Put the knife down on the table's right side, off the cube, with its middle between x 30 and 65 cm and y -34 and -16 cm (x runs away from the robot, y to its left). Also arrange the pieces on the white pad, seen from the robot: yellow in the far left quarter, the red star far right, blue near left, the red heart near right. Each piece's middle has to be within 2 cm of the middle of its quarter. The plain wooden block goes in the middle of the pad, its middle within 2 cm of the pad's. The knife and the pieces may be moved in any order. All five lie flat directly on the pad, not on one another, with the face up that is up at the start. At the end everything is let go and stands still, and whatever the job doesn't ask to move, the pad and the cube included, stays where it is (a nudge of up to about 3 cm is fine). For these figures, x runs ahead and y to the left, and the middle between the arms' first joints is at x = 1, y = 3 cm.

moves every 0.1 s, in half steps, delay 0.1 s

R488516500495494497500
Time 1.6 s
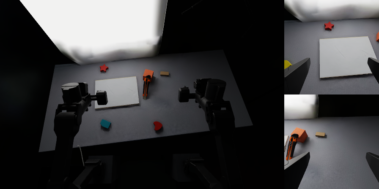C565 R562657333497563578600499505086 L437662329499568574600498504086

R457556498486474490500
R416606486477448484500
R384652464468426477500
R370674434463412476500
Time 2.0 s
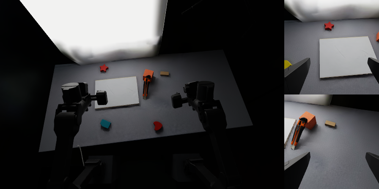C565 R551671330484572568595493529086 L437662329499568574600498504086

R373678403466404478500
R390666381468404481500
R417640375473414485500
R446604390480434489500
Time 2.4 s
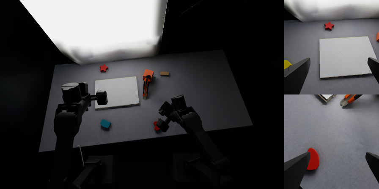C565 R528705309463588531557495582086 L437662329499568574600498504086

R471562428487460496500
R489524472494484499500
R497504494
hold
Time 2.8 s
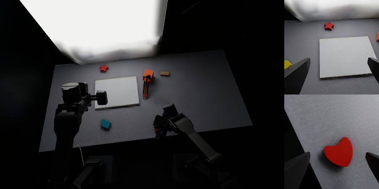C565 R523716297460591514535501594086 L437662329499568573600498504086

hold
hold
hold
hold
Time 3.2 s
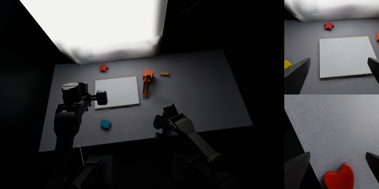C565 R523716297460591514535501594086 L437662329499568573600498504086

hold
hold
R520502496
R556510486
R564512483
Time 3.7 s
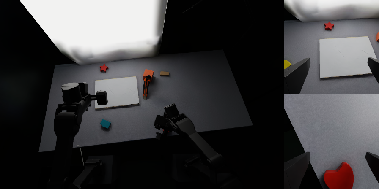C565 R526716296460591514535501594086 L437662329499568573600498504086

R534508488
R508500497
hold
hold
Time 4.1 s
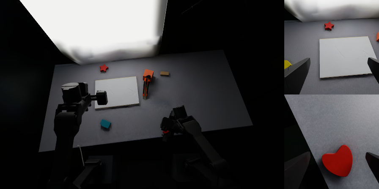C565 R532717294460591514535501594086 L437662329499568573600498504086

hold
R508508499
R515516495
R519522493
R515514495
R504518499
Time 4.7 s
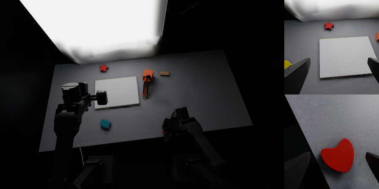C565 R535720293460590514535501594086 L437662329499568573600498504086

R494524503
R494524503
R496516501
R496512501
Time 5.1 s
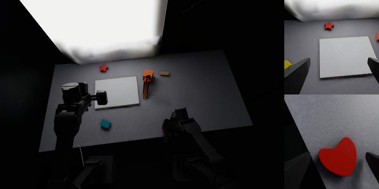C565 R534724294459590514535501594086 L437662329499568573600498504086

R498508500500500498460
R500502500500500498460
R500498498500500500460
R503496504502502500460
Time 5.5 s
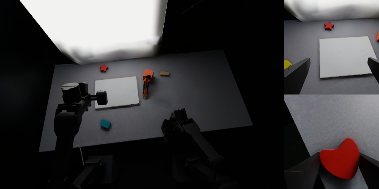C565 R534725293460590514534501594052 L437662329499568573600498504086

R502498500500500500460
R500498500500500500460
R500500502500500500460
R502484502
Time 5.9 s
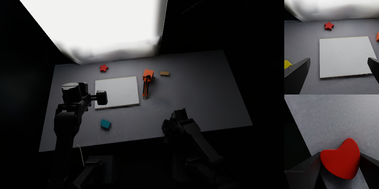C565 R534725293460591514534501594051 L437662329499568573600498504086

R502468502
R476444525500514500490
R451430545500530500490
R463454533500524502490
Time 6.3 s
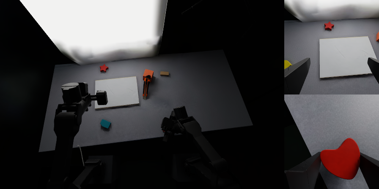C565 R531717296461591516539501592051 L437662329499568573600498504086

R490486510500508502490
hold
hold
hold
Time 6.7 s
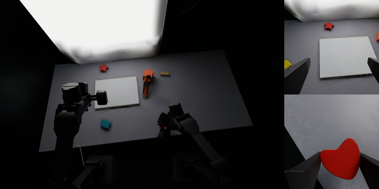C565 R528713299462590519546500589051 L437662329499568573600497504086

hold
R499498504500502500490
R491494516500504498490
R481486532498508498490
R472478550498512498490
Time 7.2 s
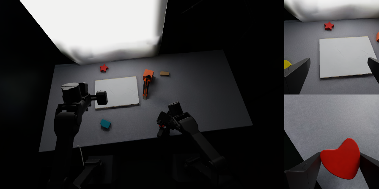C565 R527713301463591519547501588051 L437662329499568573600497504086

R462476562498516498490
R450478574497518496490
R439480580497520496490
R430484586500522498490
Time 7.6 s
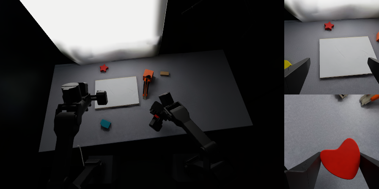C565 R519709314467592522557501582051 L437662329499568573600497504086

R420490585500522500490
R413496584500524500490
R408504579500524500490
R405512570502524502490
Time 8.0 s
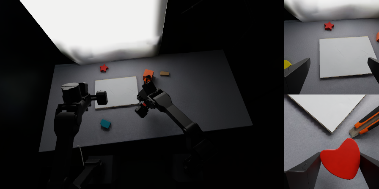C565 R502708331472592526569501572051 L437662329499568573600497504086

R405518562503524504490
R412522552503522504490
R418524541503520504490
R428526531503518504490
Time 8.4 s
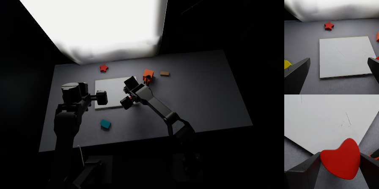C565 R485712341475592531579501562051 L437662329499568573600497504086

R441524523502514502490
R456518516500510502490
R475512508500506502490
R492504503
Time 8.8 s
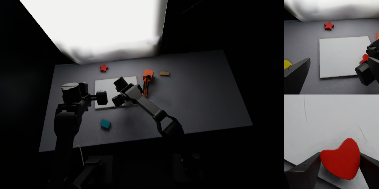C565 R473717346477591535585501553051 L437662329499568573600497504086

hold
hold
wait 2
R496512499
R493522497
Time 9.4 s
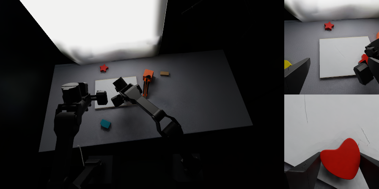C565 R472718346477591535585501553051 L437662329499568573600497504086

R496522499
R498518498
R500514500
R500510500500500500522
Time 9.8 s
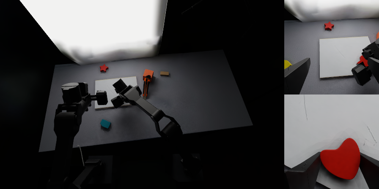C565 R471722346477591535585501553051 L437662329499568573600497504086

R500504500500500500522
R500502498500500500521
hold
hold
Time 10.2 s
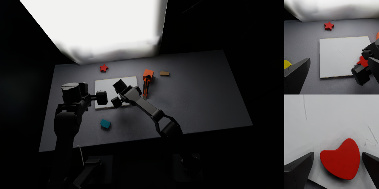C565 R471722346477590536585501553074 L437662329499568573600497504086

R502504500
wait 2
R504486499
R510470498
R527450505504514501493
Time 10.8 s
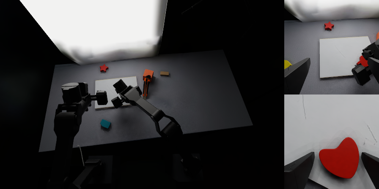C565 R472721346477591535585501553072 L437662329499568573600497504086

R543434515509528503493
R557440522511536502500
R562446528511538502500
R538468518507522503500
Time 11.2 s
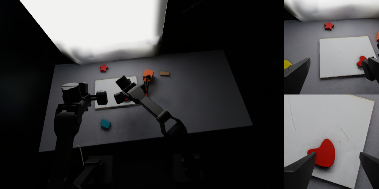C565 R481710349484589543593499536066 L437662329499568573600497504086

R513488506502508502500
hold
hold
hold
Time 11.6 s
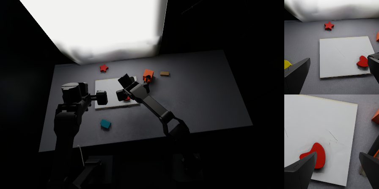C565 R484708350486588546596499530065 L437662329499568573600497504086

hold
R525500516504516501500
R580504549513550504500
R626504567521578506500
R613500555521568504500
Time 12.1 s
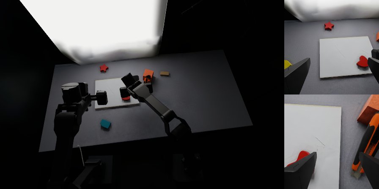C565 R494708356496585553600499509065 L437662329499568573600497504086

R555498523513532502500
R509498503504506501500
hold
hold
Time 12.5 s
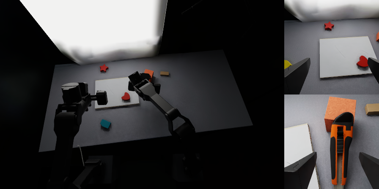C565 R505708361508580559599501486065 L437662329499568573600497504086

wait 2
R503508506498498500500
R506520509496498499500
R508528511
R508520509496500501500
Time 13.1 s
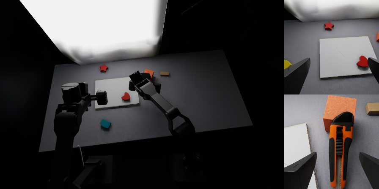C565 R506710362508581558599500487065 L437662329499568573600497504086

R504520509
R502524510
R500528510
R499518506
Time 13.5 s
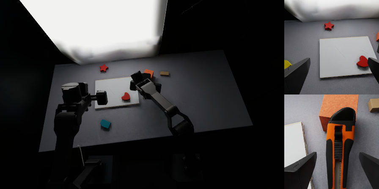C565 R506715364507582557599501486065 L437662329499568573600497504086

R501510504
R501510504
R500508502500500498460
R500504500500500500460
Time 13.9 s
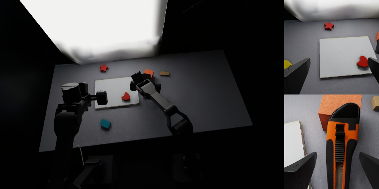C565 R506717365507582557599501487058 L437662329499568573600497504086

R500500502500500500460
R502502500500500500466
R500500500500500500467
R500502500500500500467
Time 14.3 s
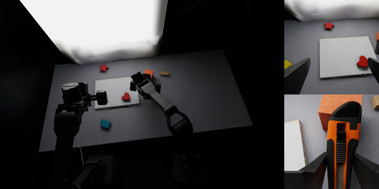C565 R506718365507582557599501487033 L437662329499568573600497504086

hold
R503486493
R505474485
R520462484494502501490
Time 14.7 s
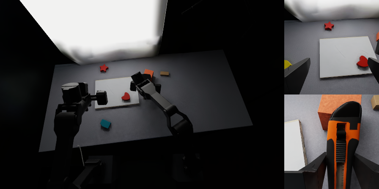C565 R507717364507582557599501487033 L437662329499568573600497504086

R532456486490506502490
R543458490487508504490
R550464493487508504490
R530480497492504503490
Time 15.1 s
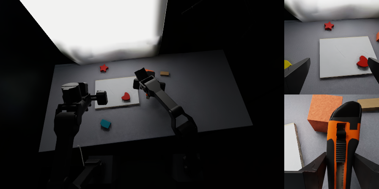C565 R513709362508586550599501483033 L437662329499568573600497504086

R510492498
hold
hold
hold
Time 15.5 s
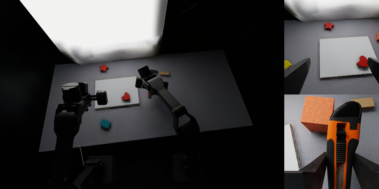C565 R515707361508587548598501482033 L437662329499568573600497504086

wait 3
R523506504496502499490
R583524512486506499490
R655544515476512500490
R704558502468518504490
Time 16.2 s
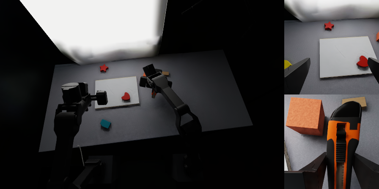C565 R526709363509590543598501479033 L437662329499568573600497504086

R706558484467518508490
R672546472472516511490
R609530473483510509490
R542514486493504505490
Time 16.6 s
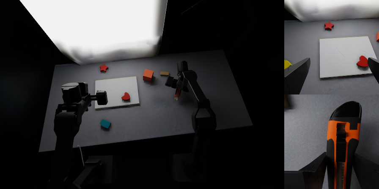C565 R563719360508597523594500467033 L437662329499568573600497504086

R506504497
R496498503
hold
hold
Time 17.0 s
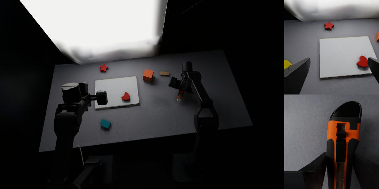C565 R566720359506598521594501466033 L437662329499568573600497504086

hold
R500512500
R500524500
R500530500
R500524500
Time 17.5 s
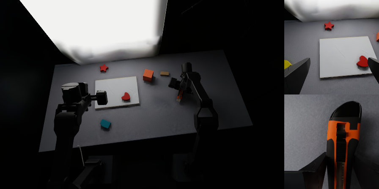C565 R566723359506598521594501466033 L437662329499568573600497504086

R500516500
R500506500500500500522
R500502500500500500522
R500500500500500500521
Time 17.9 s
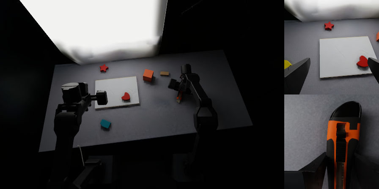C565 R566725359506598521594501466042 L437662329499568573600497504086

hold
hold
hold
hold
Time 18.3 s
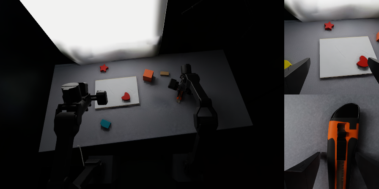C565 R566725359506598521594501466054 L437662329499568573600497504086

hold
R498486502
R494470503
R472446527512490498528
R452428551524480496528
R464450539518484497515
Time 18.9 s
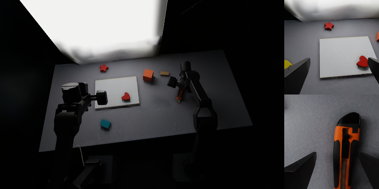C565 R563718362506596526595502469076 L437662329499568573600497504086

R488482514506494499500
hold
hold
hold
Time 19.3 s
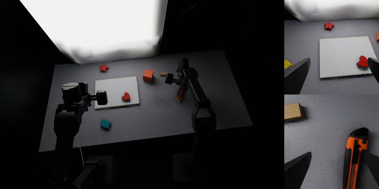C565 R560714366505595531597503475082 L437662329499568573600497504086

hold
R495502507502496500500
R483506527510490498500
R465510555522480498500
R450512572530472497500
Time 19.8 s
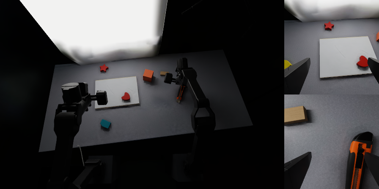C565 R557715369505593536598503479082 L437662329499568573600497504086

R441510578533470494500
R436506576533468494500
R439500568532470494500
R450500552528478495500
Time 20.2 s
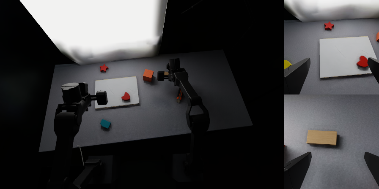C565 R545717384497583556600503501082 L437662329499568573600497504086

R469498532518486497500
R488500512506494499500
hold
hold
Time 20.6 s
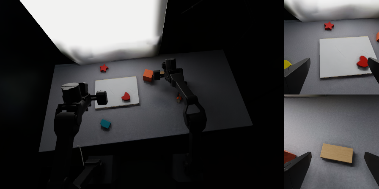C565 R540717390493577564599500510082 L437662329499568573600497504086

hold
hold
R499510504
R499522508
R499522508
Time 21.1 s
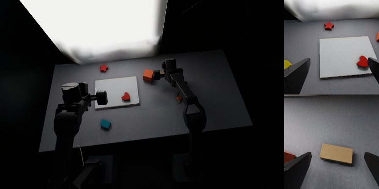C565 R540718390493577564599500510082 L437662329499568573600497504086

R499520508
R500522512
R500516510
R499512506
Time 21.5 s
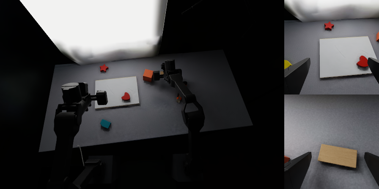C565 R540723392493577563599500510082 L437662329499568573600497504086

R501506504
R500504502502500500460
R500504500500500500460
R500502500500500500460
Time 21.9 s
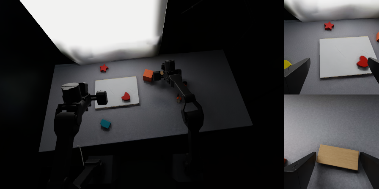C565 R540724393493577564599501510062 L437662329499568573600497504086

R500500500500500500460
R500500500500500500460
R500500500500500500460
R499486496
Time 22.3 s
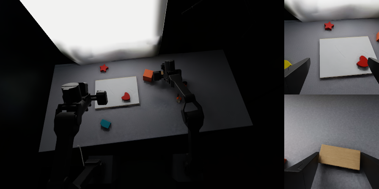C565 R540724393493577564599501510058 L437662329499568573600497504086

R500470490
R493442483500492498490
R486418480500484498490
R474412478500480500490
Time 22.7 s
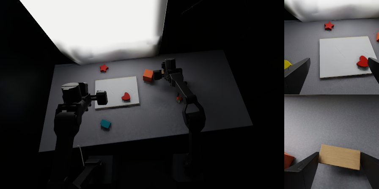C565 R539716391491577563599500513058 L437662329499568573600497504086

R464412478502480500490
R457420477500480500490
R453422476500480500490
R471452487500488500490
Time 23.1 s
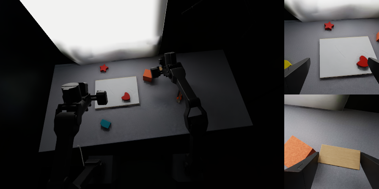C565 R531699387482577561596500527058 L437662329499568573600497504086

R491484495
hold
hold
hold
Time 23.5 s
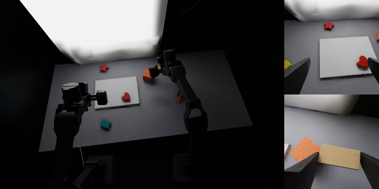C565 R529695386480577561595501531058 L437662329499568573600497504086

hold
R465510498500492500490
R376530488500470500490
R269554460502446500490
R199572419502430500490
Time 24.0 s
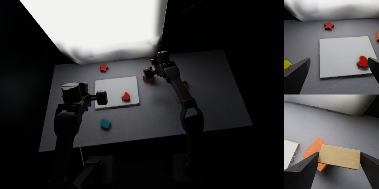C565 R513699384473577558591501542058 L437662329499568573600497504086

R308546439500454500490
R323546420500456500490
R318552402502454500490
R334548401502458500490
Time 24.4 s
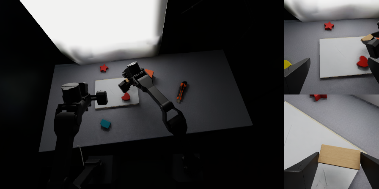C565 R470711368454577545570500571058 L437662329499568573600497504086

R423522447500478500490
hold
R508494509
hold
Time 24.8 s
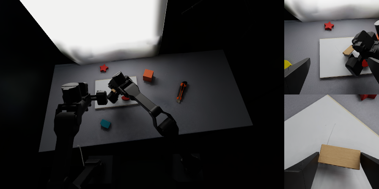C565 R455716358448577537558500581058 L437662329499568573600497504086

hold
hold
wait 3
R500512500
R502524498
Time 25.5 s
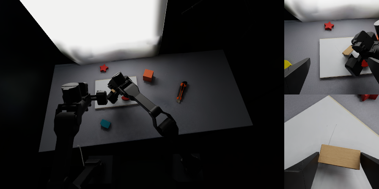C565 R454716357448577537558500581058 L437662329499568573600497504086

R502530498
R500524498
R500514500
R500508500500500500522
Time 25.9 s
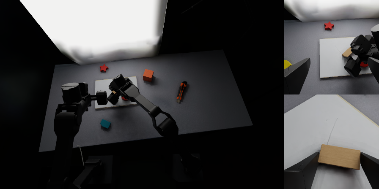C565 R455720357448577537558500581058 L437662329499568573600497504086

R500504498500500500522
R500500500500500500521
hold
hold
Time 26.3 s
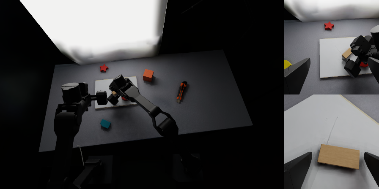C565 R455721357448577537558500581080 L437662329499568573600497504086

hold
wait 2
R503484495
R507468493
R531448482
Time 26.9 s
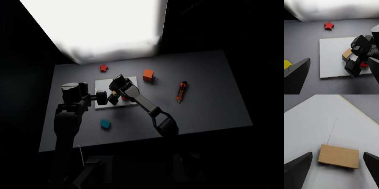C565 R455719357448577537558500581079 L437662329499568573600497504086

R554436474
R576436468500500500506
R585440467500500500506
R591442465
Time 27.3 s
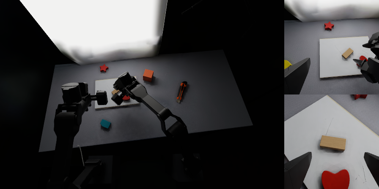C565 R466706352447576537558500581083 L437662329499568573600497504086

R589442464
R589442464
R589444464
R591444464500500498500
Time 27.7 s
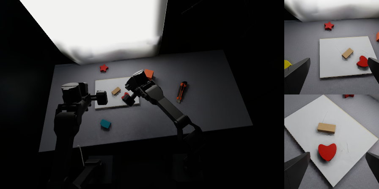C565 R484694345447576538559501581086 L437662329499568573600497504086

R589442464
R587442464
R589442466
R553468478
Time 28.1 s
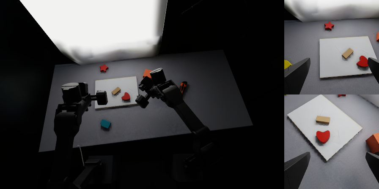C565 R502681339447576538559500581086 L437662329499568573600497504086

R517490493
R498502498
hold
hold
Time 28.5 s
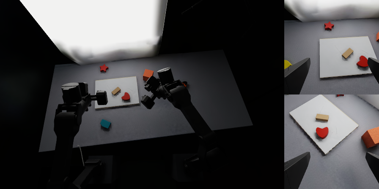C565 R506678337447576538558500581086 L437662329499568573600497504086

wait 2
L501528496492504503500
L509598480470516512500
L516680451442532518500
L519724413426544519500
L520716383424548516500
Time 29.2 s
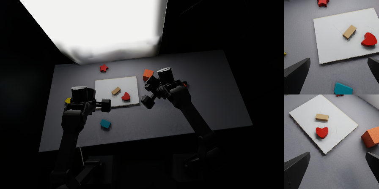C565 R506678337447576538558500581086 L439686322502585553599505489086

L517672377434542508500
L510604409458530503500
L503542461482512501500
L501508492
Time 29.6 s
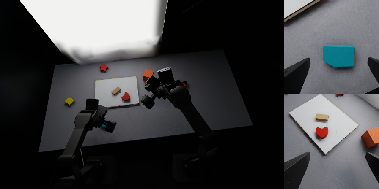C565 R506678337447576538558500581086 L442715302506598516593500463086

hold
hold
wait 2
L500510500500504500500
L500524500500506500500
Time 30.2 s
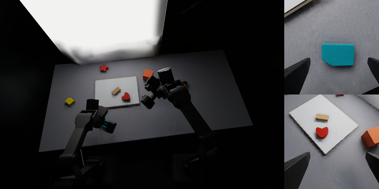C565 R506678337447576538558500581086 L442715302506599516593500463086

L500530498500508500500
L500522498
L500520500
L502526502
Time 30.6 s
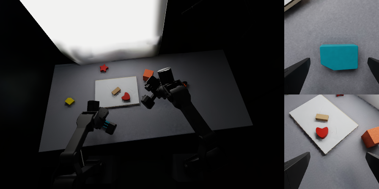C565 R506678337447576538558500581086 L442720302507599516591500459086

L502522502
L502514502
L500510502
L500508500500500500460
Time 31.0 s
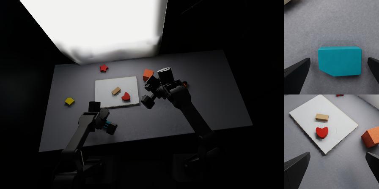C565 R506678337447576538558500581086 L442724302507599516591500459086

L500504500500500500460
L500500500500500500460
L500500500500500500460
L500500500500500500460
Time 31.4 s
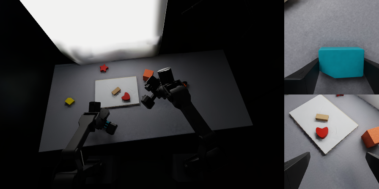C565 R506678337447576538558500581086 L442724302507599516591500459056

L500500500500500500460
L498484502
L499468504
L497444539500486500490
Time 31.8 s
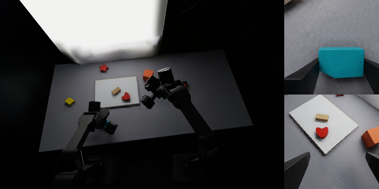C565 R506678337447576538558500581086 L442723302507599516591500459056

L494432568500470500490
L495452552502476498490
L497486517500492500490
hold
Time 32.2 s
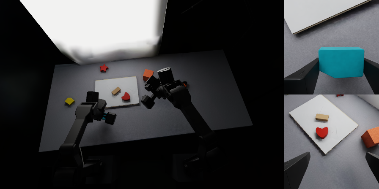C565 R506678337447576538558500581086 L441713311505598517596500472056

hold
hold
hold
L499498508500496500490
L497496531500486500490
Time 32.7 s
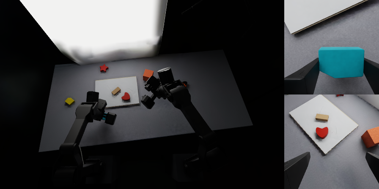C565 R506678337447576538558500581086 L441713311505599516596500471056

L495494562500472500490
L493496587500462498490
L494500601500456498490
L494508601500456500490
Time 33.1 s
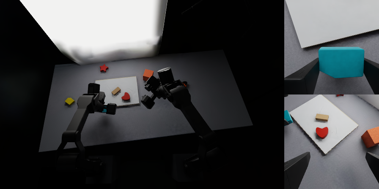C565 R506678337447576538558500581086 L440712325502599516600499491056

L494514592502458500490
L495514574502466500490
L496512545502478500490
L499506518500492500490
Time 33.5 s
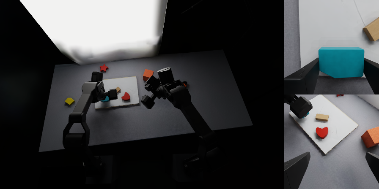C565 R506678337447576538558500581086 L439715341497599517598499518056

hold
hold
hold
hold
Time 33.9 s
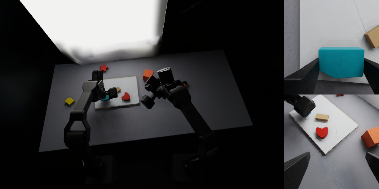C565 R506678337447576538558500581086 L439716342497599517598500520056

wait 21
L498512498
L498524498
L497528496
L497520496
L500516498
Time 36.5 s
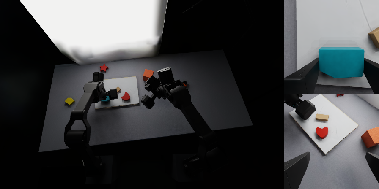C565 R506678337447576538558500581086 L439720342497599517598500520056

L500508500500500500522
L500504500500500500522
L500502498500500500521
hold
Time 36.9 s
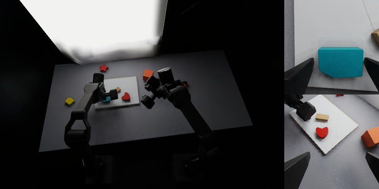C565 R506678337447576538558500581086 L439721342497599517598500520076

hold
hold
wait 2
L500484498
L502468498
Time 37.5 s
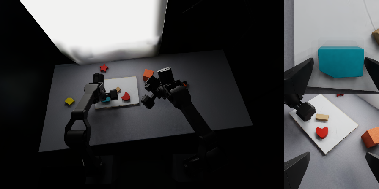C565 R506678337447576538558500581086 L439721342497599517598500520076

L500444500505486503491
L500432498507470505491
L498454498507476503500
L498484500502492502500
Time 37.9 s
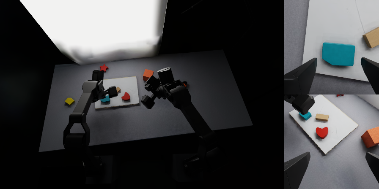C565 R506678337447576538558500581086 L439711341493598519595501530067

hold
hold
hold
hold
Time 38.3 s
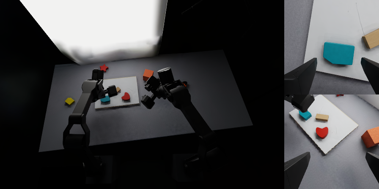C565 R506678337447576538558500581086 L439710341492598519595501532066

hold
L477504506502490500500
L412510518509466505500
L334518523516436509500
L277522511521416515500
L264522487521414517500
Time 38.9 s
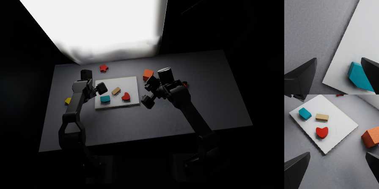C565 R506678337447576538558500581086 L416712345482596523581502558066

L293520468519424515500
L366512469512450510500
L444506484505480503500
L491502497
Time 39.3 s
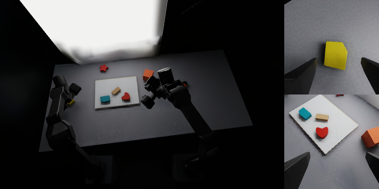C565 R506678337447576538558500581086 L381716340463591520548500588066

hold
hold
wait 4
L496512501500510500500
L492522499500520502500
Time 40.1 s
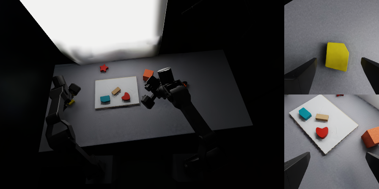C565 R506678337447576538558500581086 L381716340464591521548500587066

L492520499500518502500
L494520501500508500500
L494524503
L494524503
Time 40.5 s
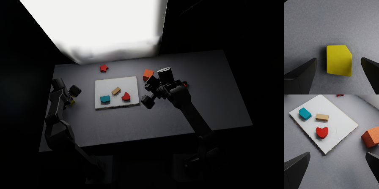C565 R506678337447576538558500581086 L380720340465591524556499583066

L496516503
L498512502
L498508500500500500460
L500504498500500500460
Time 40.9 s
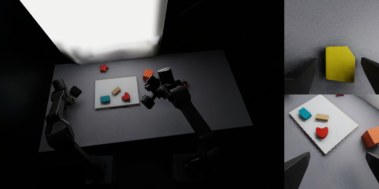C565 R506678337447576538558500581086 L379724340466591524556499583059

L502500498500500500460
L502500500498500500464
L500500500500500500465
L500500500500500500465
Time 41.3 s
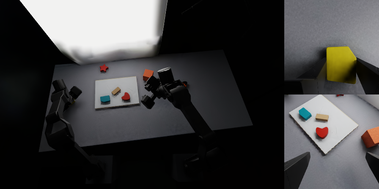C565 R506678337447576538558500581086 L379724340466591524556499583036

L506486499
L516472499
L527460503500512500490
L534456510500522500490
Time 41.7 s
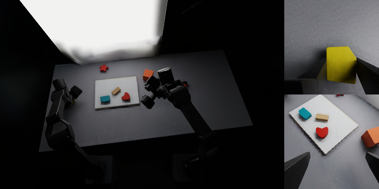C565 R506678337447576538558500581086 L381721340466591524557500582036

L540458517500528500490
L545464523500528500490
L527480514500516500490
L509492505
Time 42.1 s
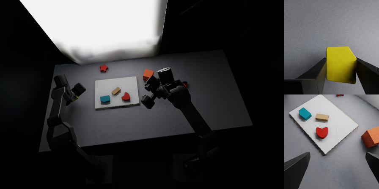C565 R506678337447576538558500581086 L389713344471591530570499571036

hold
hold
hold
hold
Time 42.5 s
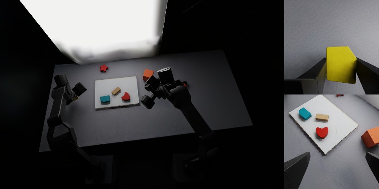C565 R506678337447576538558500581086 L389713344471591530571499570036

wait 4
L524502520500510500490
L587502568500534502490
L664506613500560500490
L719510622500574500490
L718512595500570500490
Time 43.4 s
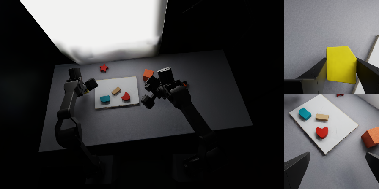C565 R506678337447576538558500581086 L411713359480591537588500548036

L658508555500550500490
L566504519500522500490
L509500505
L496504499
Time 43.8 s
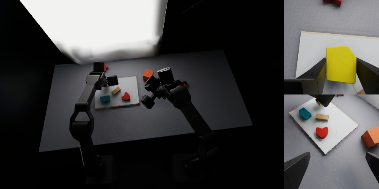C565 R506678337447576538558500581086 L437715369492591541598499520036

hold
hold
hold
hold
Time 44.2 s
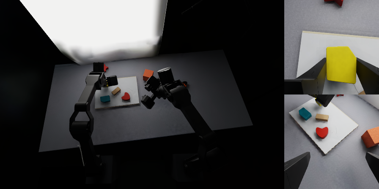C565 R506678337447576538558500581086 L437715369492591541598499521036

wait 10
L498510502
L497522505
L494530503
L496524501
L500516500
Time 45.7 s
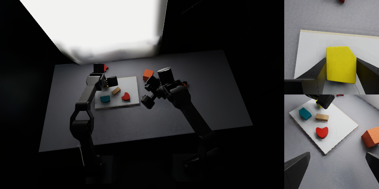C565 R506678337447576538558500581086 L436719369492591541598499521036

L500508500500500500522
L498504500500500500522
L500502500500500500521
hold
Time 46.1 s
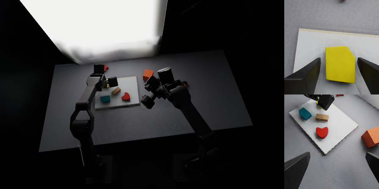C565 R506678337447576538558500581086 L436721369492591541598499521057

hold
hold
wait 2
L500486500
L498470500
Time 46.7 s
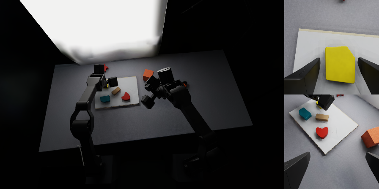C565 R506678337447576538558500581086 L436720369492591541598499521056

L494444534511500502530
L490426567523500504530
L493450550517500503516
L497484517
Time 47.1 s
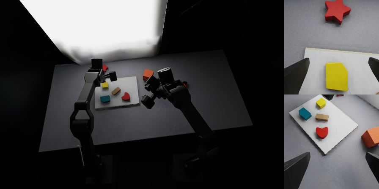C565 R506678337447576538558500581086 L435710377491587549598499521088

hold
hold
hold
hold
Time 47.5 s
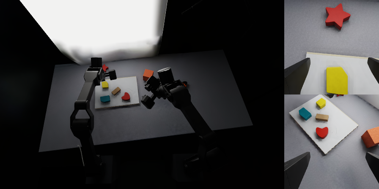C565 R506678337447576538558500581086 L435709378490586549598499521086

hold
L496504533509500503500
L486516602527500505500
L478528650542500509500
L479524624536500508500
L492512556517500503500
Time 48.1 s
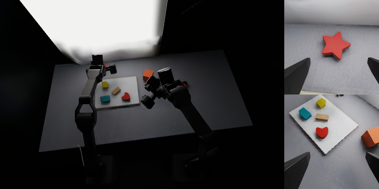C565 R506678337447576538558500581086 L432714397487575565598499520086

L498500513
hold
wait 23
L499510506
L497524509
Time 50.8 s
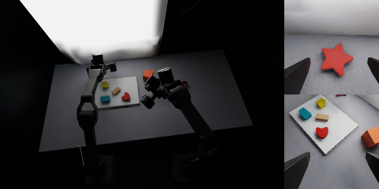C565 R506678337447576538558500581086 L431715402486572568598499520086

L498520511
L496520511
L496520513
L499526514
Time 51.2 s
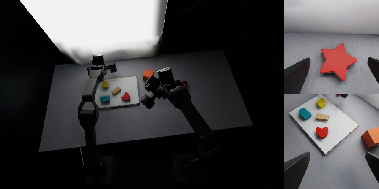C565 R506678337447576538558500581086 L430719404486572568598499521086

L500516510
L499508506
L499508504
L499506504502502500460
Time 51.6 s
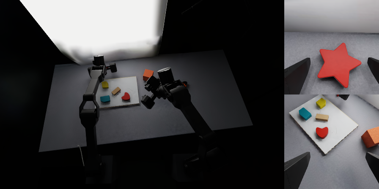C565 R506678337447576538558500581086 L430723405486572568598499521086

L500502502502502500460
L502500500500500500460
L502500500500500500460
L500498502500500500460
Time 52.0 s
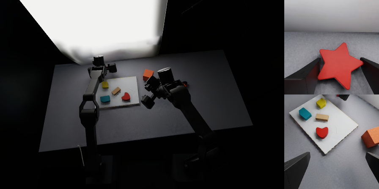C565 R506678337447576538558500581086 L430723405487572568598499520055

L500502500500500500460
L505486491
L509476480
L519464472500504500490
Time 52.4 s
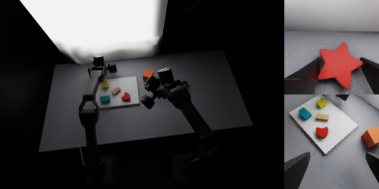C565 R506678337447576538558500581086 L430722404487572568598499520055

L527458469500506500490
L537460469500510500490
L541464468500510500490
L525478481500506500490
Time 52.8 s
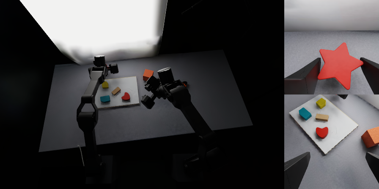C565 R506678337447576538558500581086 L436714398490572569599499516055

L509492494
hold
hold
hold
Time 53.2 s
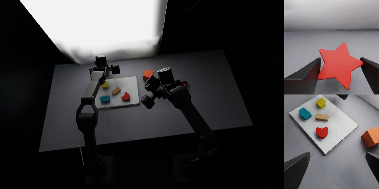C565 R506678337447576538558500581086 L438712397491572569599499514055

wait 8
L517500493500502500490
L564504472500510500490
L614508443498516500490
L644512418498522500490
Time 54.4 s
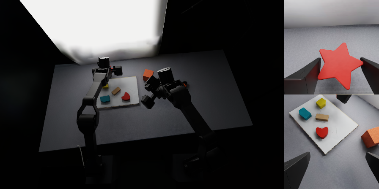C565 R506678337447576538558500581086 L446713393494572569600499509055

L641516402500522500490
L613514407500520500490
L570510435500512500490
L528502473
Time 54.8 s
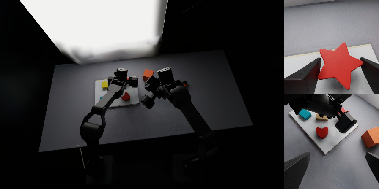C565 R506678337447576538558500581086 L472715376504573569600499494055

L503498495
hold
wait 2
L498510500
L496522499
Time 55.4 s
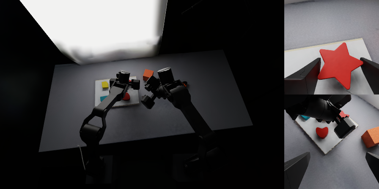C565 R506678337447576538558500581086 L474715374505572569600499494055

L494530499
L498528498
L500518500
L498510498500500500522
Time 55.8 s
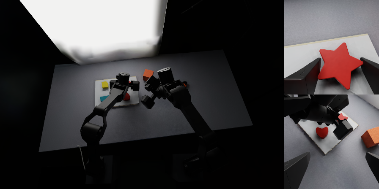C565 R506678337447576538558500581086 L473720373505572569600499494055

L498504498500500500522
L500502500500500500521
hold
hold
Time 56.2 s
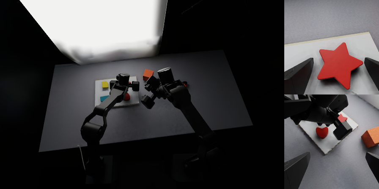C565 R506678337447576538558500581086 L473720373504572569600499494076

hold
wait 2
L501484494
L500468488
L488446466
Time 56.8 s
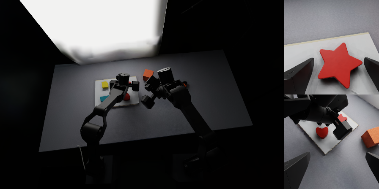C565 R506678337447576538558500581086 L473719373505572569600499494075

L478434443
L463434427498500500511
L455440421498500500511
L449440420
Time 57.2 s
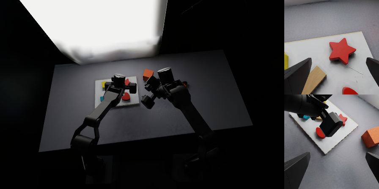C565 R506678337447576538558500581086 L468706362504572569600499495085

L451440417
L471464450
L491490483
hold
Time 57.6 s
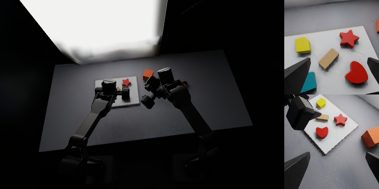C565 R506678337447576538558500581086 L460696349504572569600499495085

hold
hold
hold
hold
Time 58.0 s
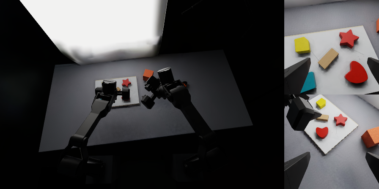C565 R506678337447576538558500581086 L460696349504572569600499495085

hold
hold
hold
hold
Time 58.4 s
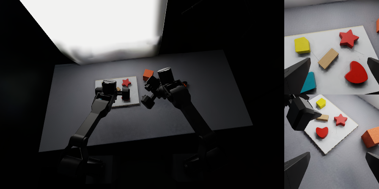C565 R506678337447576538558500581086 L460696349504572569600499495085

hold
hold
hold
hold
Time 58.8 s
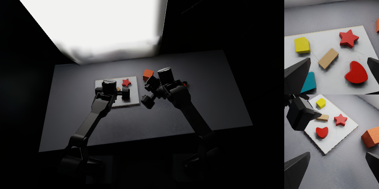C565 R506678337447576538558500581086 L460696349504572569600499495085

hold
hold
hold
hold
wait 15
done
